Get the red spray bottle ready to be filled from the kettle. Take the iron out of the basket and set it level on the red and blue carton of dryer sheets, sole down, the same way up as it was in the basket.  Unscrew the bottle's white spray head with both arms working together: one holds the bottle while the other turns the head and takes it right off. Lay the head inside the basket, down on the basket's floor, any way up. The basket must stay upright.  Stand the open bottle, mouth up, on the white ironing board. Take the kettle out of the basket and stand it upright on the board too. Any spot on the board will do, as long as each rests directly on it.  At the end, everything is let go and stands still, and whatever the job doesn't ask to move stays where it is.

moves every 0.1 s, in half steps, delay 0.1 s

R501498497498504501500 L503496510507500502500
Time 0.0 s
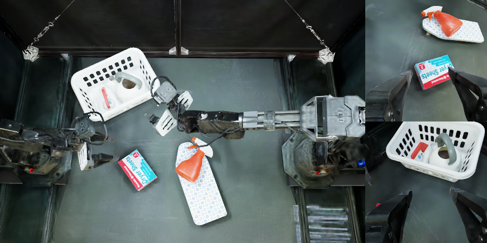C572 R478726335432559544561512578060 L452735303582556507528471408060

R504498492496508499500 L509494520511498503500
R510500486489516497500 L512490544526496508500
R514498477484520497500 L517482560535496512500
R514496470482524497500 L516480568538496515500
R514496470482524497500 L513480572539496517500
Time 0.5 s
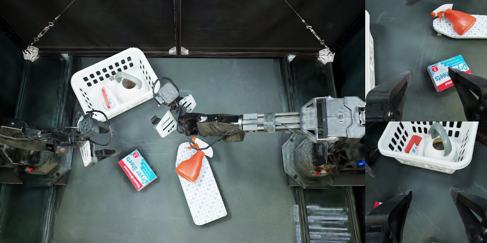C572 R481729334440565546569514571060 L452736310578560518529490405060

R514498472480526498500 L508482571538498519495
R512498473480526498500 L506482570536498522495
R514500472482526497500 L503482566533500525495
R514504472482526497500 L498484566530502528500
R514502470482526497500 L495484563529502531500
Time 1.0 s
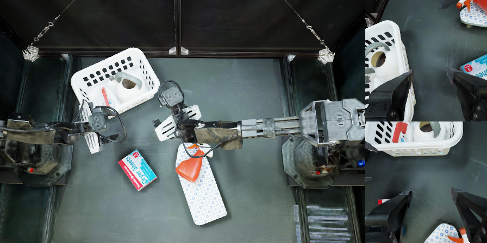C572 R487732328452574547582519553060 L452735325566566535526524406054

R514502472482526495500 L492484561525502532500
R514500472482526495500 L489488556523506532500
R514500472480526498500 L488488554521506533500
R514500470480524498500 L487488550517508534494
R514498470482524497500 L486488549514510536495
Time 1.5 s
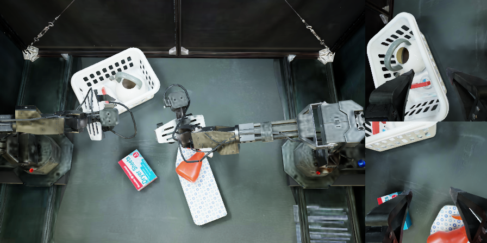C572 R492734323466583543592521532060 L448735338548574546510548413053

R514498470482526497500 L483488545509512535495
R515500470482526497500 L483490543507512535500
R515500470482526495500 L483490537505516534500
R515502470482524495500 L484490535503518535500
R514500472482524497500 L485490530498518532500
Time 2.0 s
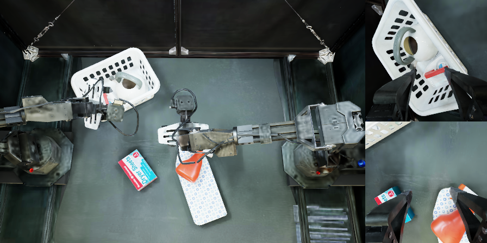C572 R497737317479591536598519508060 L442735347528584546478552418047

R514500470482526497500 L484490528495520531500
R514500470482526497500 L485490526493522530495
R515502468482524495500 L486490523492524528495
R515502470482524495500 L489490518490526526495
R515502470482526495500 L489490518487526525500
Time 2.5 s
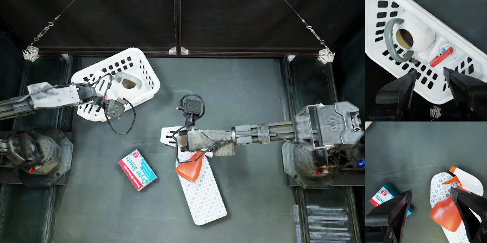C572 R502739312489596527598514488060 L437736352514591538451540422042

R516504472482526495500 L493488517484528522500
R519506473482526495500 L494490514483528518500
R521506474482526495500 L495488512482530514500
R526510477481528493500 L497490509482532514500
R527508479481528493500 L496490508480532511494
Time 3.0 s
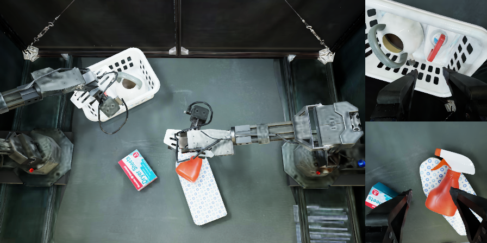C572 R507742304498599512594506467060 L434736354503597522425517436041

R525506479481528493500 L498488507480534509494
R521504481484526495500 L500490506480530504495
R518502484486522496500 L502490506482526502500
R515502487489518497500 L503490503485520500500
R510498493491512499500 L505488503491512499500
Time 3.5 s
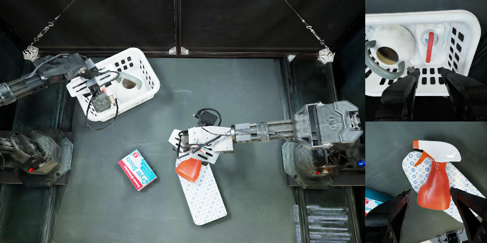C572 R511744300504600501588497452060 L433736355500600508411504454034

R508498498494510500500 L505492503495508497500
R508500498494510500500 L506496504494508496500
R508502498496510499500 L506498506494510496500
R507504496496510499500 L506498504494510496500
R506500498496508501500 L506494504497506497500
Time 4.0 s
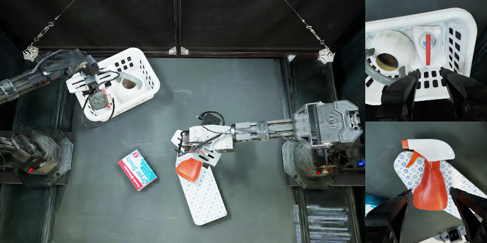C572 R513746298505600496585493447060 L433738355500600502408501462034

L506490504
R501494504 L506488504
R499492504 L505488503
R499492504 L506488504
R499492504 L505490503
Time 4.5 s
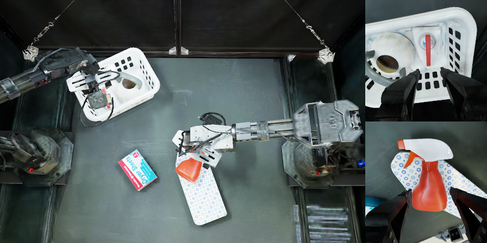C572 R513747298505600494583493445060 L433737355500600501407501463034

R501494502 L503492501
L501494502
L501496502
hold
hold
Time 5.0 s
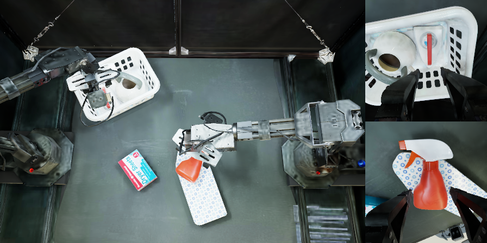C572 R513746298504600494583493444060 L433737356501600501407501463034

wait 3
R503512501501500497500 L497514497
R506522500 L496528495499500503500
R506534498 L496550493
R505542496 L495566491
R503536495 L493556492
R503534495 L493550492
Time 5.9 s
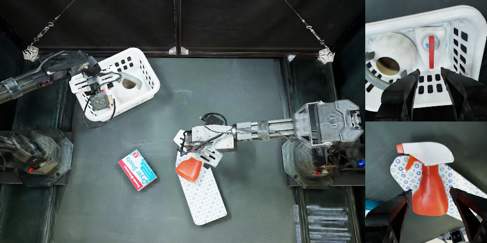C572 R514750298504600495582493444060 L434742356502600502407503463034

R501534496 L493548492497500503500
R503534495 L493550492
R503530495 L493544492
R503522495 L491532490
R503520495 L493528490
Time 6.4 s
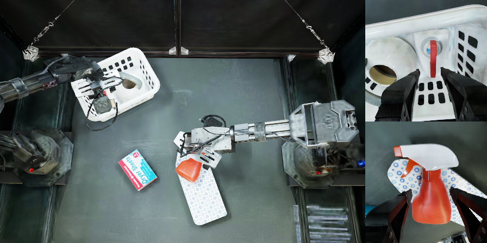C572 R514754298504600495582494444060 L434750356502600502407503463034

R503522495 L493528490
R504524494 L491530490
R504524494 L490530489
R504524492 L490530489
R504520492 L491528490
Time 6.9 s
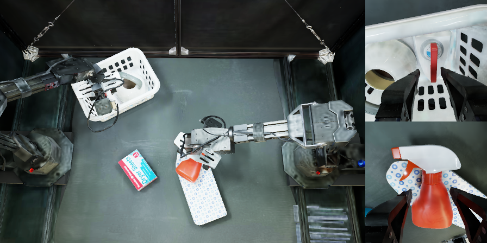C572 R514756298504600495582494444060 L434753356502600502407503463034

R504516492 L491522490
R504514492 L491516490
R504512492 L490514489
R502512493 L490514489
R503508495 L494510494
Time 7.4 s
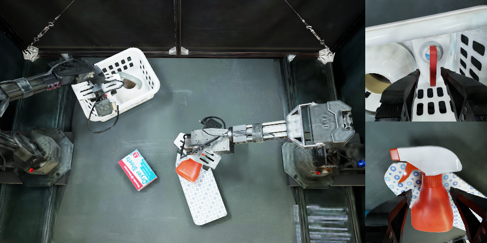C572 R514758298505600495582493444060 L434755356502600501407502463034

R503506495 L496506495
L499504496
hold
hold
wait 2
L500498500502500499467
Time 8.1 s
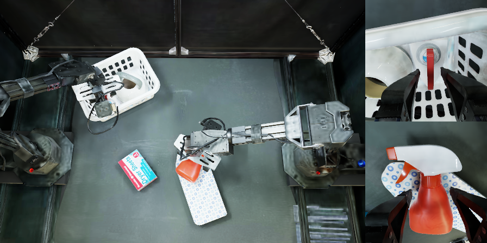C572 R514759298506600495583492444060 L433756355501600500407501463034

L500498500502500499467
L500500500500500500481
L502498499500500500492
L503498501499500498492
L503498501499500498492
L503476503501500497492
L506456504
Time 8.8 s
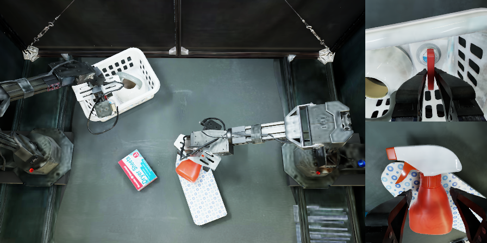C572 R514759298506600495583492444060 L433756355501600500407501463009

L506414506
L509384508504500494492
L508368506
L506362504
L510364497
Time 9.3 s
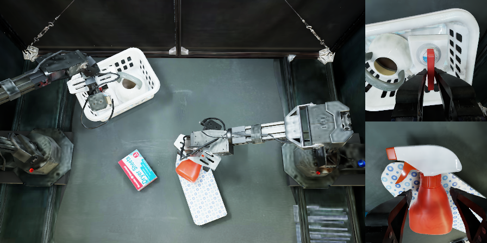C572 R514759298506600495583492444060 L432737355501600501407501463009

L513364487
L526400462501496497492
L534434443501494497492
L539460437501494497492
L538482435501496497492
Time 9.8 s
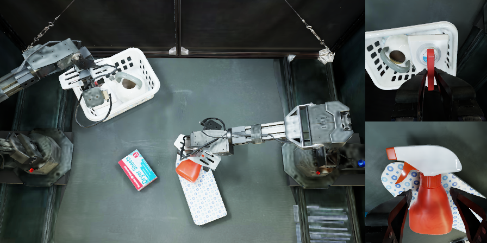C572 R514759298506600495583492444060 L436718347500600500409500460009

L535500434501494497492
L534514430501494497492
L522514451
L523516453500496500492
L527518447501492502492
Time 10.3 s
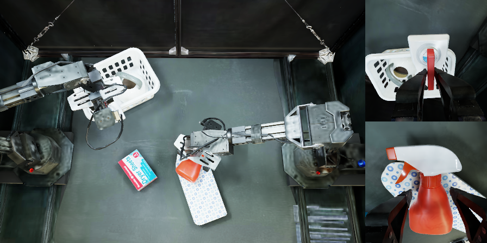C572 R514759298506600495583492444060 L443719333500600501410501456009

L535524432499494503492
L526518452
L527518453500496500492
L531518448500492500492
L537522431500494500492
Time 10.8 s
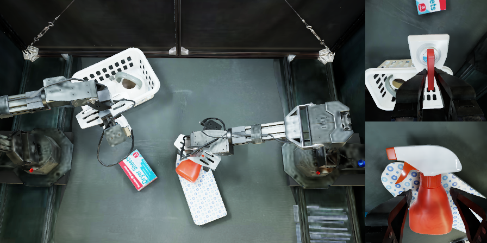C572 R514759298506600495583492444060 L449723322500600500413500450009

L539520426500496500492
L544516427501494497492
L546514428501494496492
L538504454
L536506455501496496492
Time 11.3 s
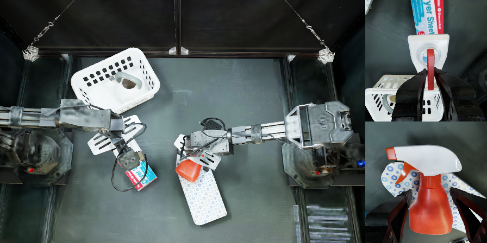C572 R514759298506600495583492444060 L456728306499600500416499446009

L538510448499492498492
L545514431499494496492
L541526432499494496492
L537532446501494496492
L531532459501494496492
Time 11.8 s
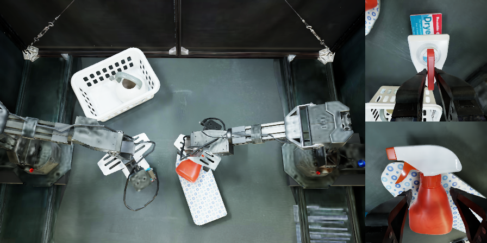C572 R514759298506600495583492444060 L461733294498600500419499442009

L527526468501494496492
L521524481
L517522493
L510520499
L505518503
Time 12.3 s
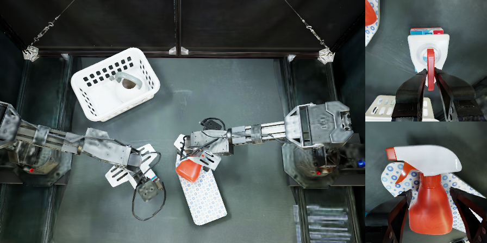C572 R514759298506600495583492444060 L465740288499600500421500439009

L504516501
L503516501
L503516501
L503516501
L503510501
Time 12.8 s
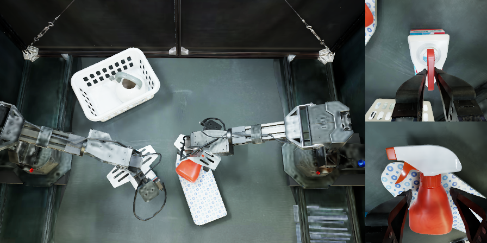C572 R514759298506600495583492444060 L465743288500600500421500439009

L504504501
hold
L504498501
L503498501
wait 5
L500506500499498503492
L500512500
L501518502497498505492
L501522502496498508492
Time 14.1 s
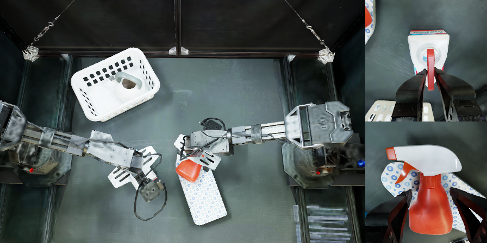C572 R514759298506600495583492444060 L465746288499600500421499439009

L501524504494496508492
L501520504494496506492
L503512503
L503508503
R500500500500500500460 L503506501498500501524
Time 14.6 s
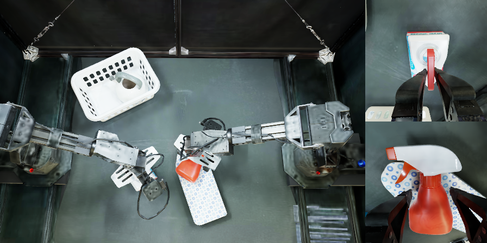C572 R514759298506600495583492444060 L465750288495600498422494438009

R498498501500500500460 L503504503498500501524
R501500502500500500460 L503502503498500501518
R498498501500500500460
R498500501500500500460
L501502504
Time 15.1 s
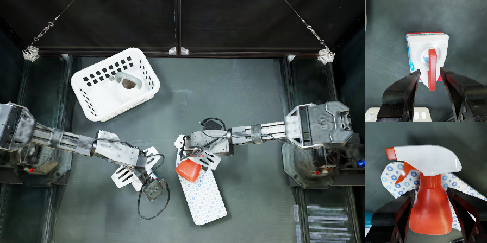C572 R514759298506600495583492444050 L465750288495600497422494438032

hold
R496476501501498502490 L505480503
R492454501 L507460502499500496500
R480442502507484508490 L506436504503506489500
R468438506513470515490 L501418508505512482500
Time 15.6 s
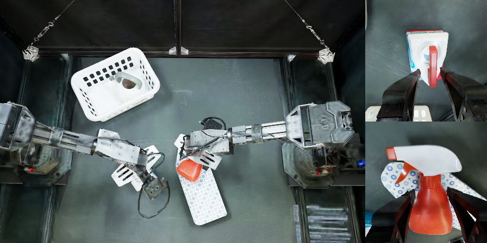C572 R515756298507600496583492445050 L465748289494600497422493438032

R464448505518462517490 L494420513510516478500
R464452505518460517490 L488430514511520475500
R462458506518458517490 L485440511511522475500
R463458508520458517490 L483444512511522475500
R460458507520458517490 L485448513513522475500
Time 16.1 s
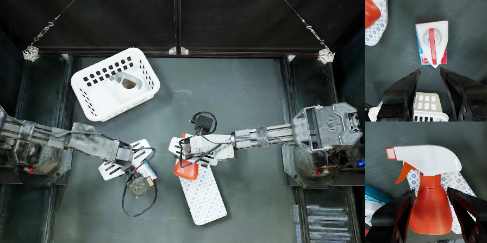C572 R509749299498600509595504470050 L464733292510599503415510448032

R460458507520458517490 L485450513513522475500
R462460506518460517490 L487452511511522475500
R462460506518460517490 L487450513510522474500
R465464507518458515490 L487452513510522474500
R469468508519458515490 L487452513513522475500
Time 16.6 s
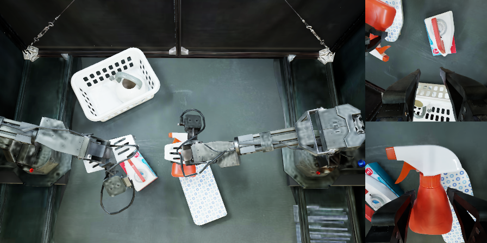C572 R503744300486597520599514502050 L461722296529595508412530463032

R469468508519458515490 L489454510513522475505
R472470505519458515490 L487454511513522475505
R470468505519458515490 L489454510511522475500
R470468505519458515490 L489456512511522475500
R470470505519458515490 L492458513511520475500
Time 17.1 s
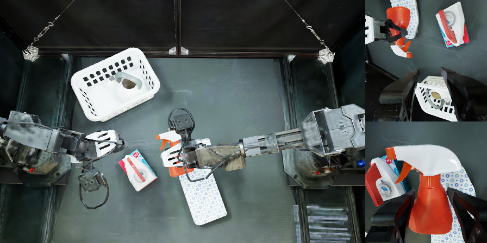C572 R497739302470592526592520535050 L459711299549587510415549481036

R470466505519458515490 L494458513512520477500
R470468504519458515490 L499462515512518477500
R470466504519458515490 L503464516511518475500
R470468504518458515490 L513486515508514480500
R470468505517458513490 L523504512506510486500
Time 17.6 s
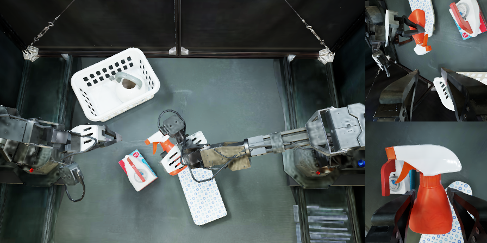C572 R491735302454585527574520564050 L458701302565575508425566500036

R469468508517460513490 L517514507503504495500
R470466512518462515490 L509512501
R471466514518462515490 L504510499
R470466512518460515490 L503510497
R471466514518462515490 L503510497
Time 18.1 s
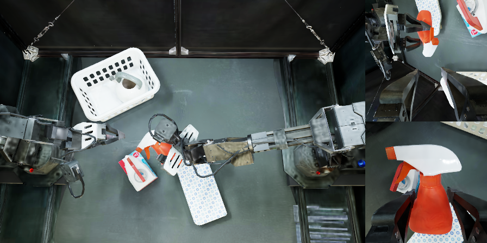C572 R485730302439577520547514587050 L460701303569572507428569504036

R470466512516462516490 L504510499
R470464512516462516490 L502506499
R471466509514466517490 L501504497
R478470509508478512490
R480472509506482511490
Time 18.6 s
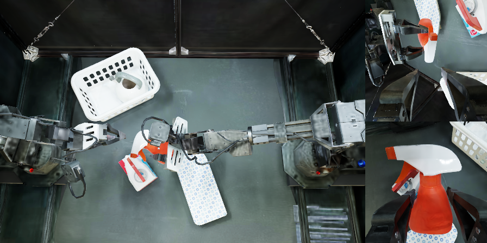C572 R479726303429569510518504598050 L460702303569572507427569503036

R481474506506482511490
R477472507506482513490
R478472509504486511490
R478472509504486511490
R476470510506484513490
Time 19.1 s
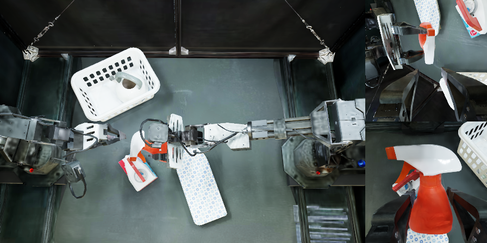C572 R477724303425566503502498600050 L460702303569572507427569503036

R478474511504488511490
R482478510501496508490
R487482511498502507490
R488484508
R489484510
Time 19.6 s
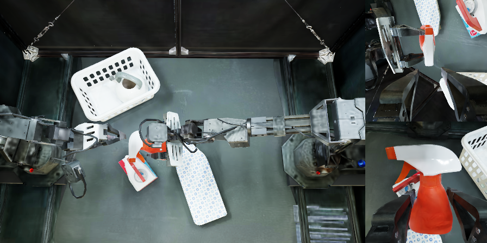C572 R476723303423564499495495600050 L460702303569572507427569503036

R489486510
R490488509
R496492506
R497496503
hold
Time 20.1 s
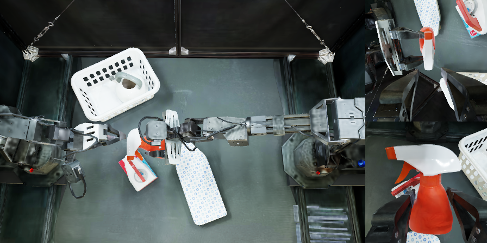C572 R475721304422562500496495600050 L460702303569572507427569503036

hold
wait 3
L504510501
L511518501
L520522502
L523522501
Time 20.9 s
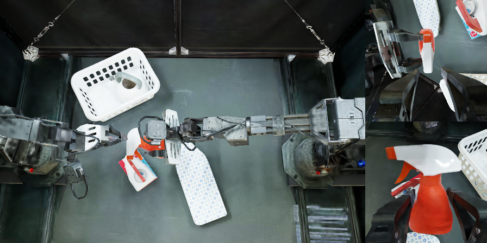C572 R474721304422562500496495600050 L462704303569572507427569503036

L522518503
L518514505502500499500
L511508507
L511508507
L511510507
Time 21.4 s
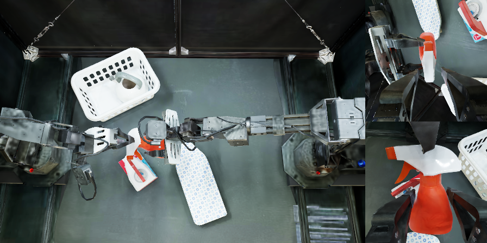C572 R474721304422562500496495600050 L465708302568573506427568504036

L511510507
L511510507
L509508508
L506504506
L502502506
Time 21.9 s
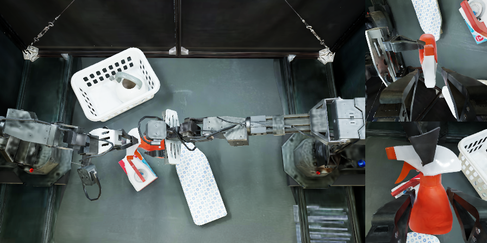C572 R474721304422562500496495600050 L468710302568573506427568505036

L500498506
L500498506
L500500506
L500500506
L500498506
hold
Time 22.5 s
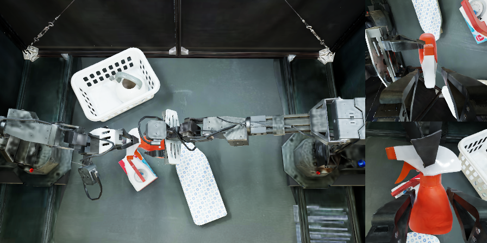C572 R474721304422562500496495600049 L468710303568573507427568504036

hold
hold
hold
hold
L500498500500500500464
L500498500500500500464
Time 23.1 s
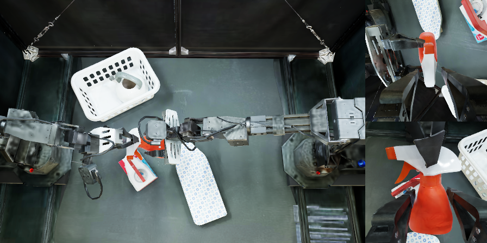C572 R474721304422562500496495600050 L468710303568573507427568504023

L502498499500500500478
L502498499500500500482
L502498499500500500482
L502498499500500500482
L502498499467466496490
L502498499435432494490
L501498497415410492490
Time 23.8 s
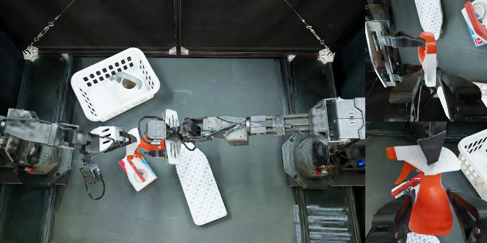C572 R474720304422562500496495600049 L468710303568573507428569487019

L502500499413406490490
L502498499413406490490
L502500499413408490490
L501496497433430494490
L501492497455454496490
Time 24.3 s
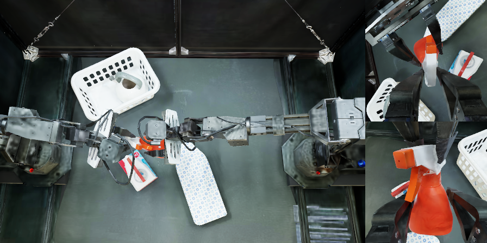C572 R474721304422562500496495600049 L468710303568573508474534410019

L497488497469468495490
L491484497473470494490
L482476497482480495490
L475472495491492499490
L471466495
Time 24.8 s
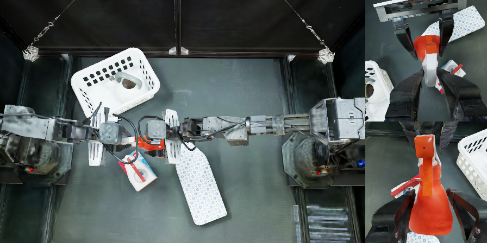C572 R474721305422562500496495600049 L466708303568573508499512401019

L470460493
L480468492
L493482492
L500490494
L502492493
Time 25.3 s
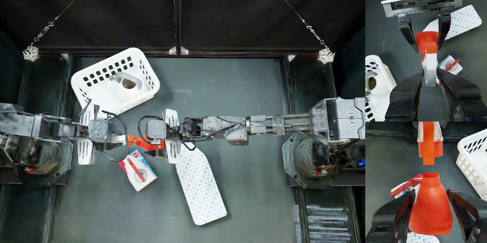C572 R474720305422562500496495600049 L461703303567574508499511401019

L502492493
L503492495
L503492497
L502496499
hold
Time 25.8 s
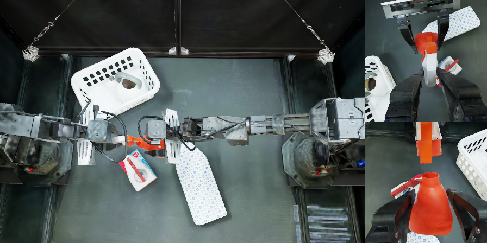C572 R474720305422562500496495600049 L461703302567574507499511401019

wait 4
R501518502503500503490 L493506511499500504490
R500536500506500506490 L488514523501502508490
R500556494511496515490 L477524547499504517490
R501564483516494522490 L470534564498504526490
R503552482511494520490 L474530555497500522490
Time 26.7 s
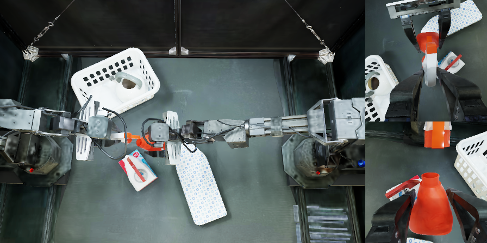C572 R473725305417556502496490599049 L459704306563577506494512401019

R510546472509490520490 L475530552495500523490
R518546465509484522490 L471532553495506525490
R518542465508484518490 L473530553496502520490
R525536454504482520490 L471532553496502520490
R533536445502480520490 L469534554495504525490
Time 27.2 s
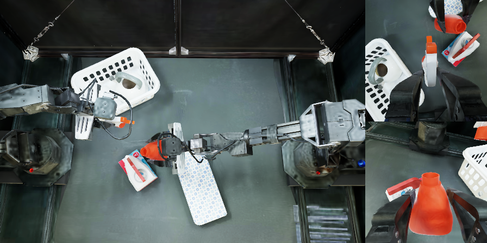C572 R475733300408540499491482598049 L453711319550586504489511401019

R531530448501482516490 L472530549495502523490
R538528443497480516490 L469530554495502523490
R549528436493476517490 L468534557495506525490
R545526445494480514490 L470530552496504520490
R551522444494478513490 L470530550497502522490
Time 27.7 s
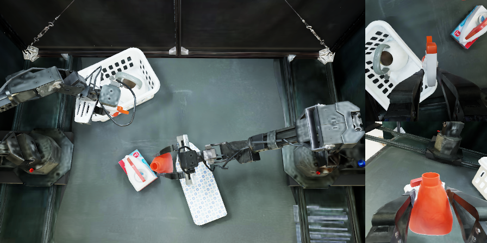C572 R482736289404525486481480596049 L446717331535594501483508402019

R558520439490476514490 L467532553497504524490
R556518444489478512490 L470530550497504522490
R562514444489478510490 L467530553497504522490
R568512442486478509490 L465532555497504524490
R564512446485478507490 L466530551497504522490
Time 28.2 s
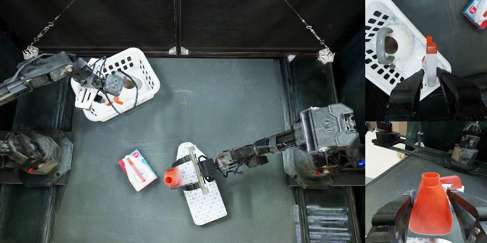C572 R493737277406510468467484593049 L440724344517599500477504403019

R569508446485478507490 L465534549497504522490
R573504447483476507490 L466538551497504522490
R569504453483478506490 L469536546496504520490
R569504459482480504490 L475534533496502514490
R564506465484482501490 L483530518497502509490
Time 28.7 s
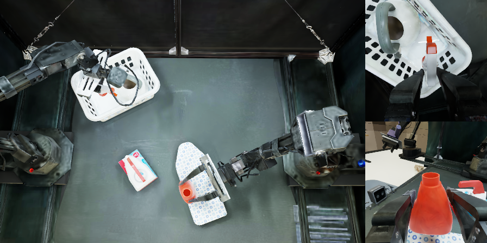C572 R505735268411498455455490589049 L434731354503600499474499404019

R557508469485484500490 L489526510498500507490
R550508473489486499490 L487524506
R541510478491488499490 L488520502
R535516485492490496490 L487516498
R531522486494492496490 L487512494
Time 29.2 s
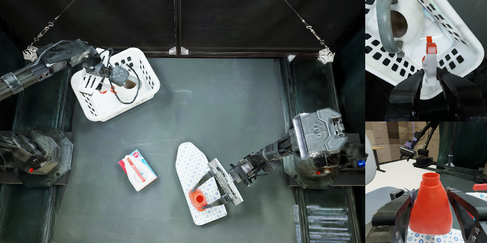C572 R513734263416490447447495585049 L434734357501600500473500404019

R530524488494494496490 L487510494
R529524491494494496490 L487510492
R528522489496494495490 L487510492
R528522489496494495490 L487510492
R524520490498494494490 L491506492
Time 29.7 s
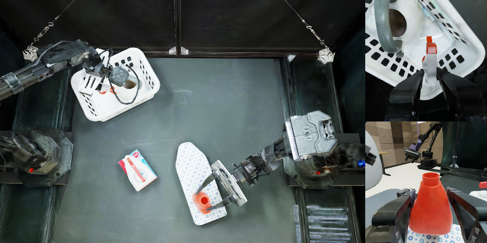C572 R516735262418486445444498583049 L433735357500600499473499404019

R521518493498496494490 L494504496
R517518494500498494490
R515516495500498494490
R513516496502498493490
R514516498502498493490
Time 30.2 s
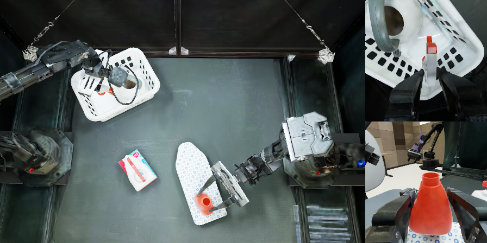C572 R518736261419486444443499582049 L432736356499600498473498404019

R511512496
R508508498
R504504499
hold
hold
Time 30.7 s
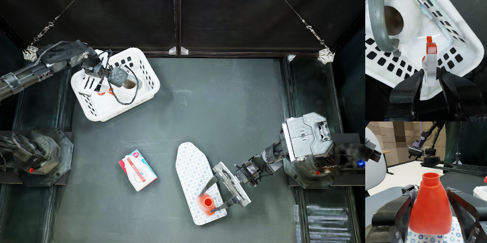C572 R519738261419488443443500582049 L432736356499600498473497404019

hold
R500506500 L499520496499502503490
R500510500 L496542495
R500512500 L496566495
R497510499 L497580497
R497508499500502500490 L497568499
R496508499 L497568499499500503490
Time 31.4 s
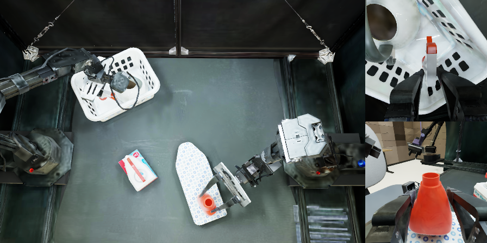C572 R520741261418490443443501582049 L431747356499600497473497404019

R495508497501502502490 L497576499
R494506500 L499564498
R494506500 L499546498
R494508500501502504490 L497538499
R494510500 L497528499
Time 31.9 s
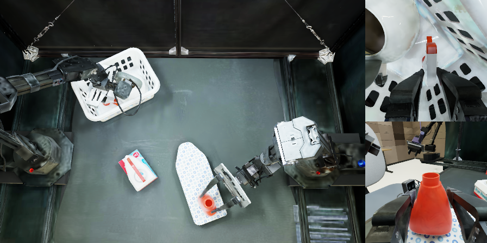C572 R520743260418489444444501583049 L431759356498600497473496404019

R493510498 L497520499
R493510498504502499514 L497512499501502502514
R493508498504502499511 L497508499501502502514
R494508500504502499510 L499508498499500503512
R494502500 L499504498
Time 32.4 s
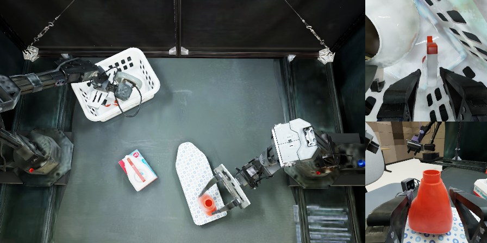C572 R520744260417490444444499583057 L431762356498600497473496404031

R496498501
R496498501
hold
R508482504 L506476504503500497500
R518466509 L512450511504500494500
R530440509500496500500 L521412519506500492500
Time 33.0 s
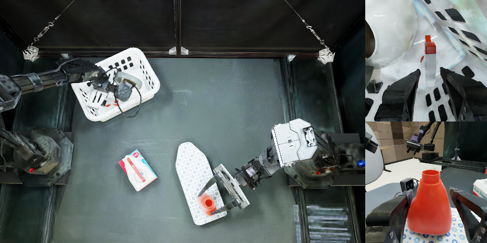C572 R520743260417490445444498583058 L430761355497600496473495404032

R542424505499494498500 L525388519504502492500
R545438483499490498500 L535396524501502489505
R545460462499484498500 L546412531500502485505
R541476451499482498500 L548430533500502485500
R538492448499482496500 L547440535500500485505
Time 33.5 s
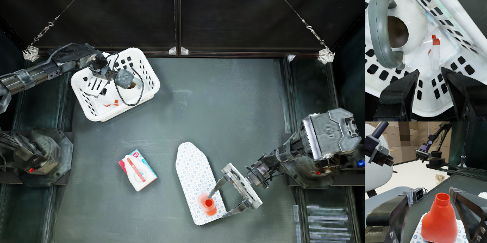C572 R527730257422489439438498579058 L437743359502600496471497404037

R535502453499484496500 L546450533498500486505
R531508459499486496500 L544456532498500486500
R525510467499488498500 L536462528498502488500
R519510475499490498500 L530470522499500490500
R519512479499492498500 L525478519501500491500
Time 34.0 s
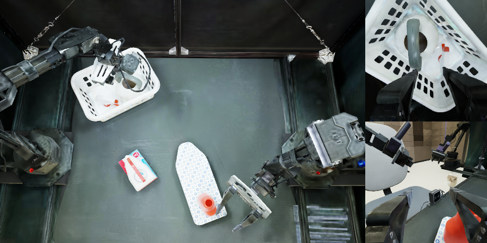C572 R533730247429489430430498571058 L445734365510599494470497404041

R515512481499494498500 L525484517501500491500
R513510483499494498500 L523486518501500491500
R512508484 L520488517499500492500
R510508486500494500500 L520486517500500494500
R510508486 L519486515502500493500
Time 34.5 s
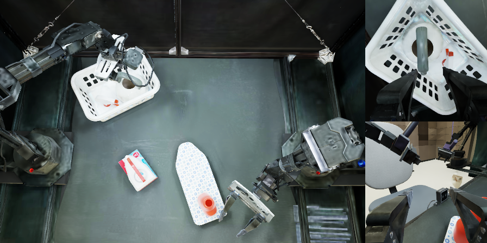C572 R536732243433490427427499568058 L449733367514599493470498405041

R508506487500496500500 L519486513502500493500
R505504490 L514488510502500493500
R503502495 L511490509
L507490508
L507490508
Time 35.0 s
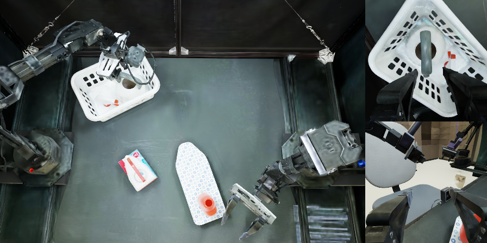C572 R537733241434490425425499566058 L451733368516599493470498405041

L505488509
L505488509
L504492505
L503494503
hold
hold
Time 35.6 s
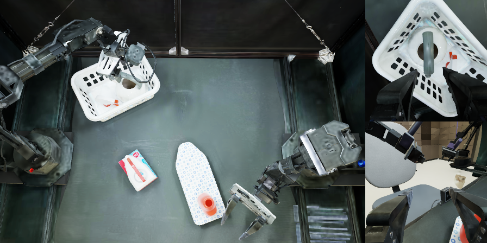C572 R537733241434490425425499566058 L452731369517598494470499405041

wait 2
L499510498
L501522497498502501500
L503536495
L502544493
L501546491499500503500
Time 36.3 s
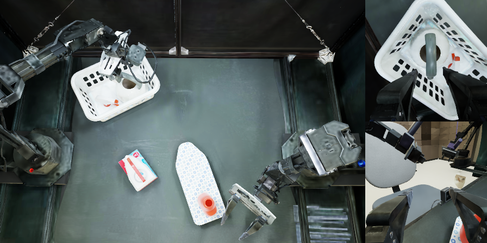C572 R537733241434490425425499566058 L453733370518598495470501405041

L501540491
L501536489
L500534487
L502532487
L500530487
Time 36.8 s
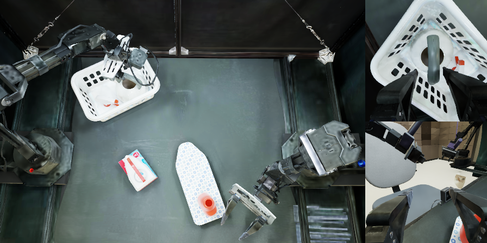C572 R537733241434490425425499566058 L453739371519598496471502404041

L500532487
L498526486
L498520486
L498516486
L498514486
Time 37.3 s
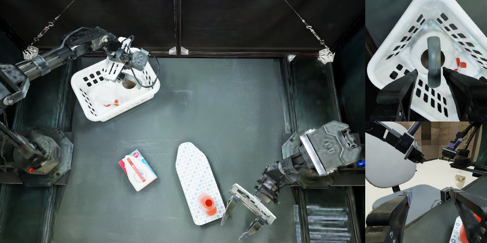C572 R537733241434490425425499566058 L454741371519598496471502404041

L498514488
L498514486
L497512490
L498506494
L499504498
hold
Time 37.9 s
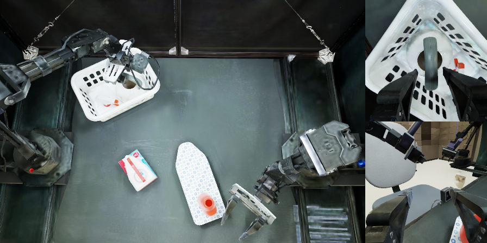C572 R537733241434490425425499566058 L454743369517598494470500405041

hold
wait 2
L500500500500500500460
L500500500500500500460
L500500500500500500473
L500500500500500500484
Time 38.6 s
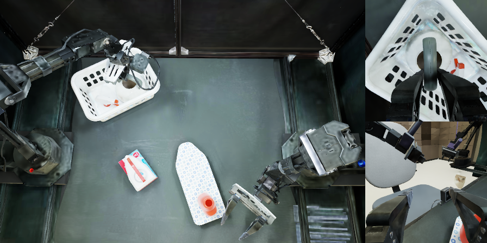C572 R537733241434490425425499566058 L454743369517598494470500405017

L500500500500500500484
L500500500500500500484
L501476502
L503454503501500497490
L504412505
L504374507504498494490
L502352506505498496490
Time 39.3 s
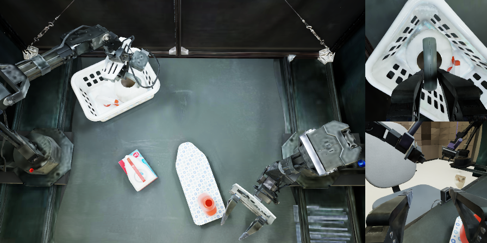C572 R537733241434490425425499566058 L453736368516598492469498405017

L500346506505498496490
L507352496505498496490
L514354485505498496490
L531396460505498496490
L543434444505498496490
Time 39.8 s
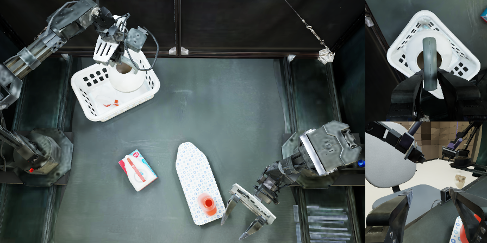C572 R537733241434490425425499566058 L456707366517598493471498404017

L549460436505498496490
L548480434
L543494438503498497490
L540508437502496499490
L526508456
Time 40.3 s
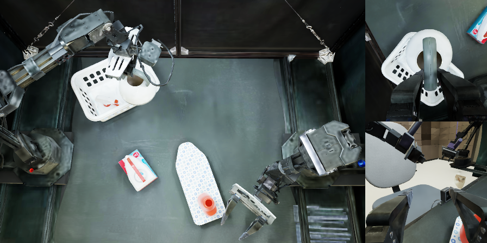C572 R537733241434490425425499566058 L466706353517598493472498404017

L530510455
L533516454502496499490
L543522444503496501490
L534518455
L536514455502498499490
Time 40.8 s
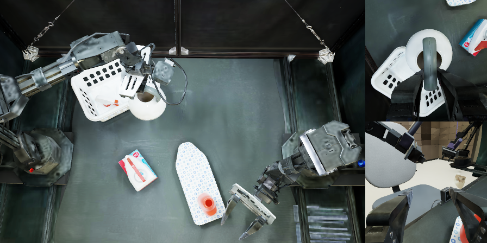C572 R537733241434490425425499566058 L474710341516598494473499404017

L542514453
L549514444503496497490
L537508459
L538504461503498497490
L543506457501494497490
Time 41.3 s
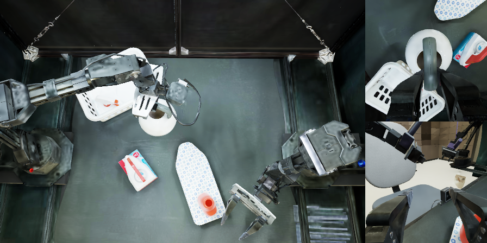C572 R537733241434490425425499566058 L482714330516599494474499403017

L554508445503494497490
L541500457
L541502457
L545504456503496495490
L554506445503496495490
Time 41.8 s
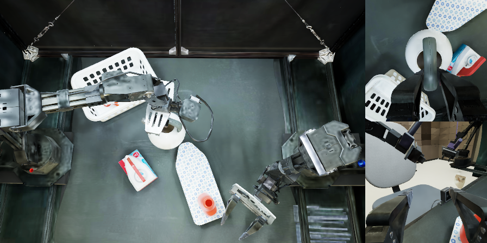C572 R537733241434490425425499566058 L490718319515599495477499403017

L541500457
L541500457
L546502454503496495490
L552506447503494495490
L540498455500498494490
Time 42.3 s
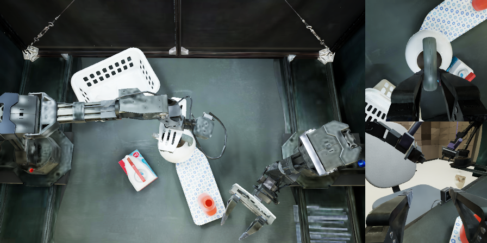C572 R537733241434490425425499566058 L500723306515599496480499402017

L539498458500498494490
L542500461502496493490
L542502461503496495490
L538500461
L527492474503498495490
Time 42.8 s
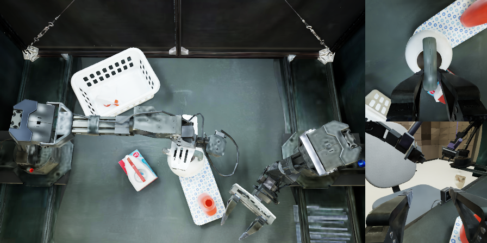C572 R537733241434490425425499566058 L506726297515599495480499402017

L521496487503496495490
L518498492502496493490
L517498494500498494490
L517496493500498494490
L515498495
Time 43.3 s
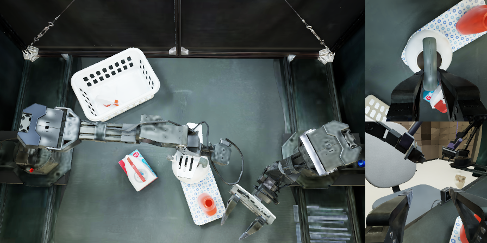C572 R537733241434490425425499566058 L509730294515599496481499402017

L515496493
L515492493502498493490
L513492494
L512486498502500493490
L509486501
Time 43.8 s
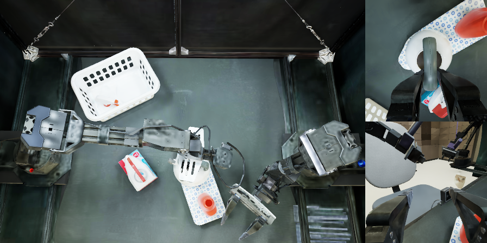C572 R537733241434490425425499566058 L510732292516599496482499402017

L508482506
L508482504
L508482504
L508482504
L508484504
L505488503
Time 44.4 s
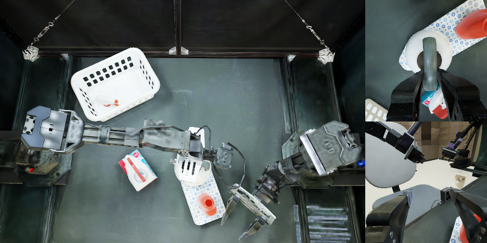C572 R537733241434490425425499566058 L511732292517599497481500402017

L503490501
L501492502
L501492502
L501492502
L500492500
L500494500
L500494500
L500496500
hold
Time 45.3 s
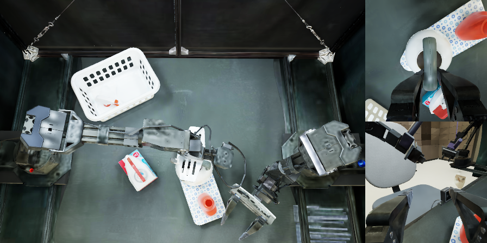C572 R537733241434490425425499566058 L512731292518598497482500402017

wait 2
L497508499499500503490
L496518499500500506490
L496526499502500506490
L496538499502500508490
L496544499502500508490
L493550498503500510490
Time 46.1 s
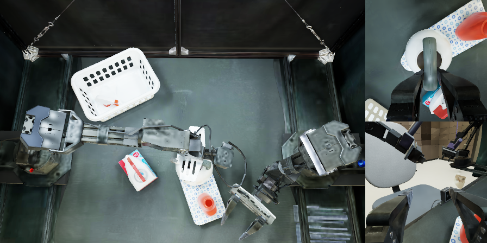C572 R537733241434490425425499566058 L512731292518598497482501402017

L491548497502500512490
L491546497502500512490
L491540499501500510528
L493534498502500508528
L493532498502500508523
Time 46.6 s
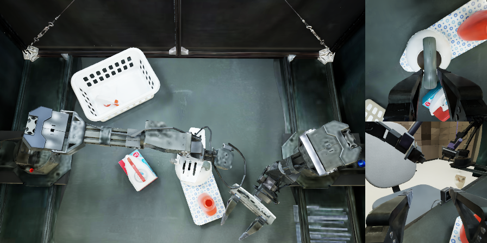C572 R537733241434490425425499566058 L512733292517599498482501402030

L492532496501500508505
L492530496501500508500
L492530496501500508500
L491526499500500506500
L495496497
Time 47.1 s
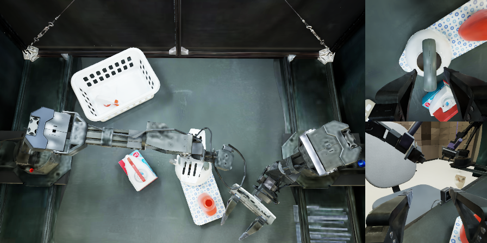C572 R537733241434490425425499566058 L511736292515599499482501402044

L500468500499500498500
L502430499
L500402500
L500396500
L498400501
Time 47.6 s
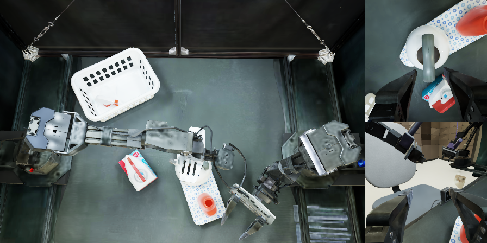C572 R537733241434490425425499566058 L510729292512599499482501402044

L500430500
L502454499
L503468501
L503474501
L503474501
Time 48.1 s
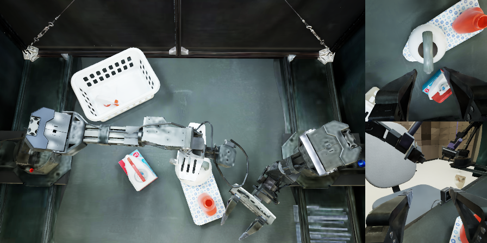C572 R537733241434490425425499566058 L510721292512599499482501402044

L503478501
L502486499
L500492500
hold
hold
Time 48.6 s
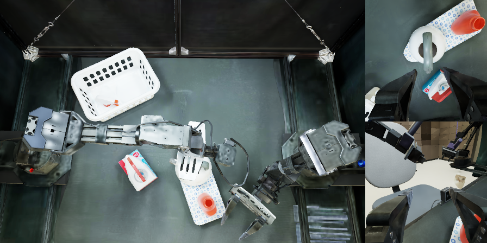C572 R537733241434490425425499566058 L510718292515599499482501402044

hold
hold
hold
hold
hold
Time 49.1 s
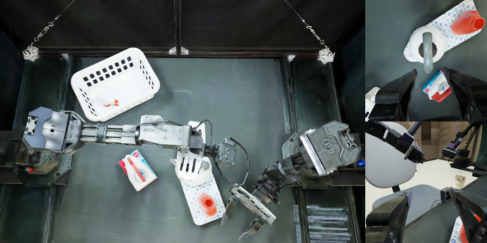C572 R537733241434490425425499566058 L510718292515599499482501402044

hold
hold
hold
hold
hold
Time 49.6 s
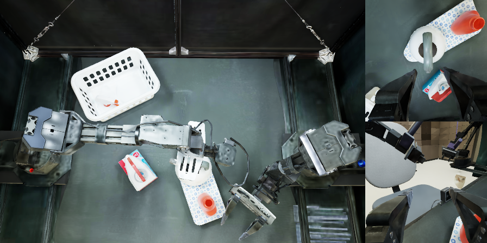C572 R537733241434490425425499566058 L510718292515599499482501402044

hold
hold
hold
hold
hold
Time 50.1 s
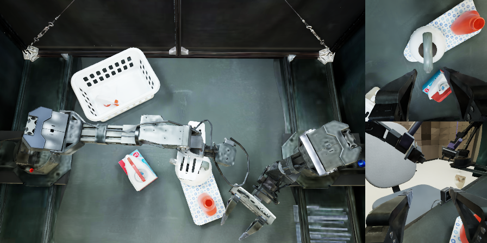C572 R537733241434490425425499566058 L510718292515599499482501402044

done
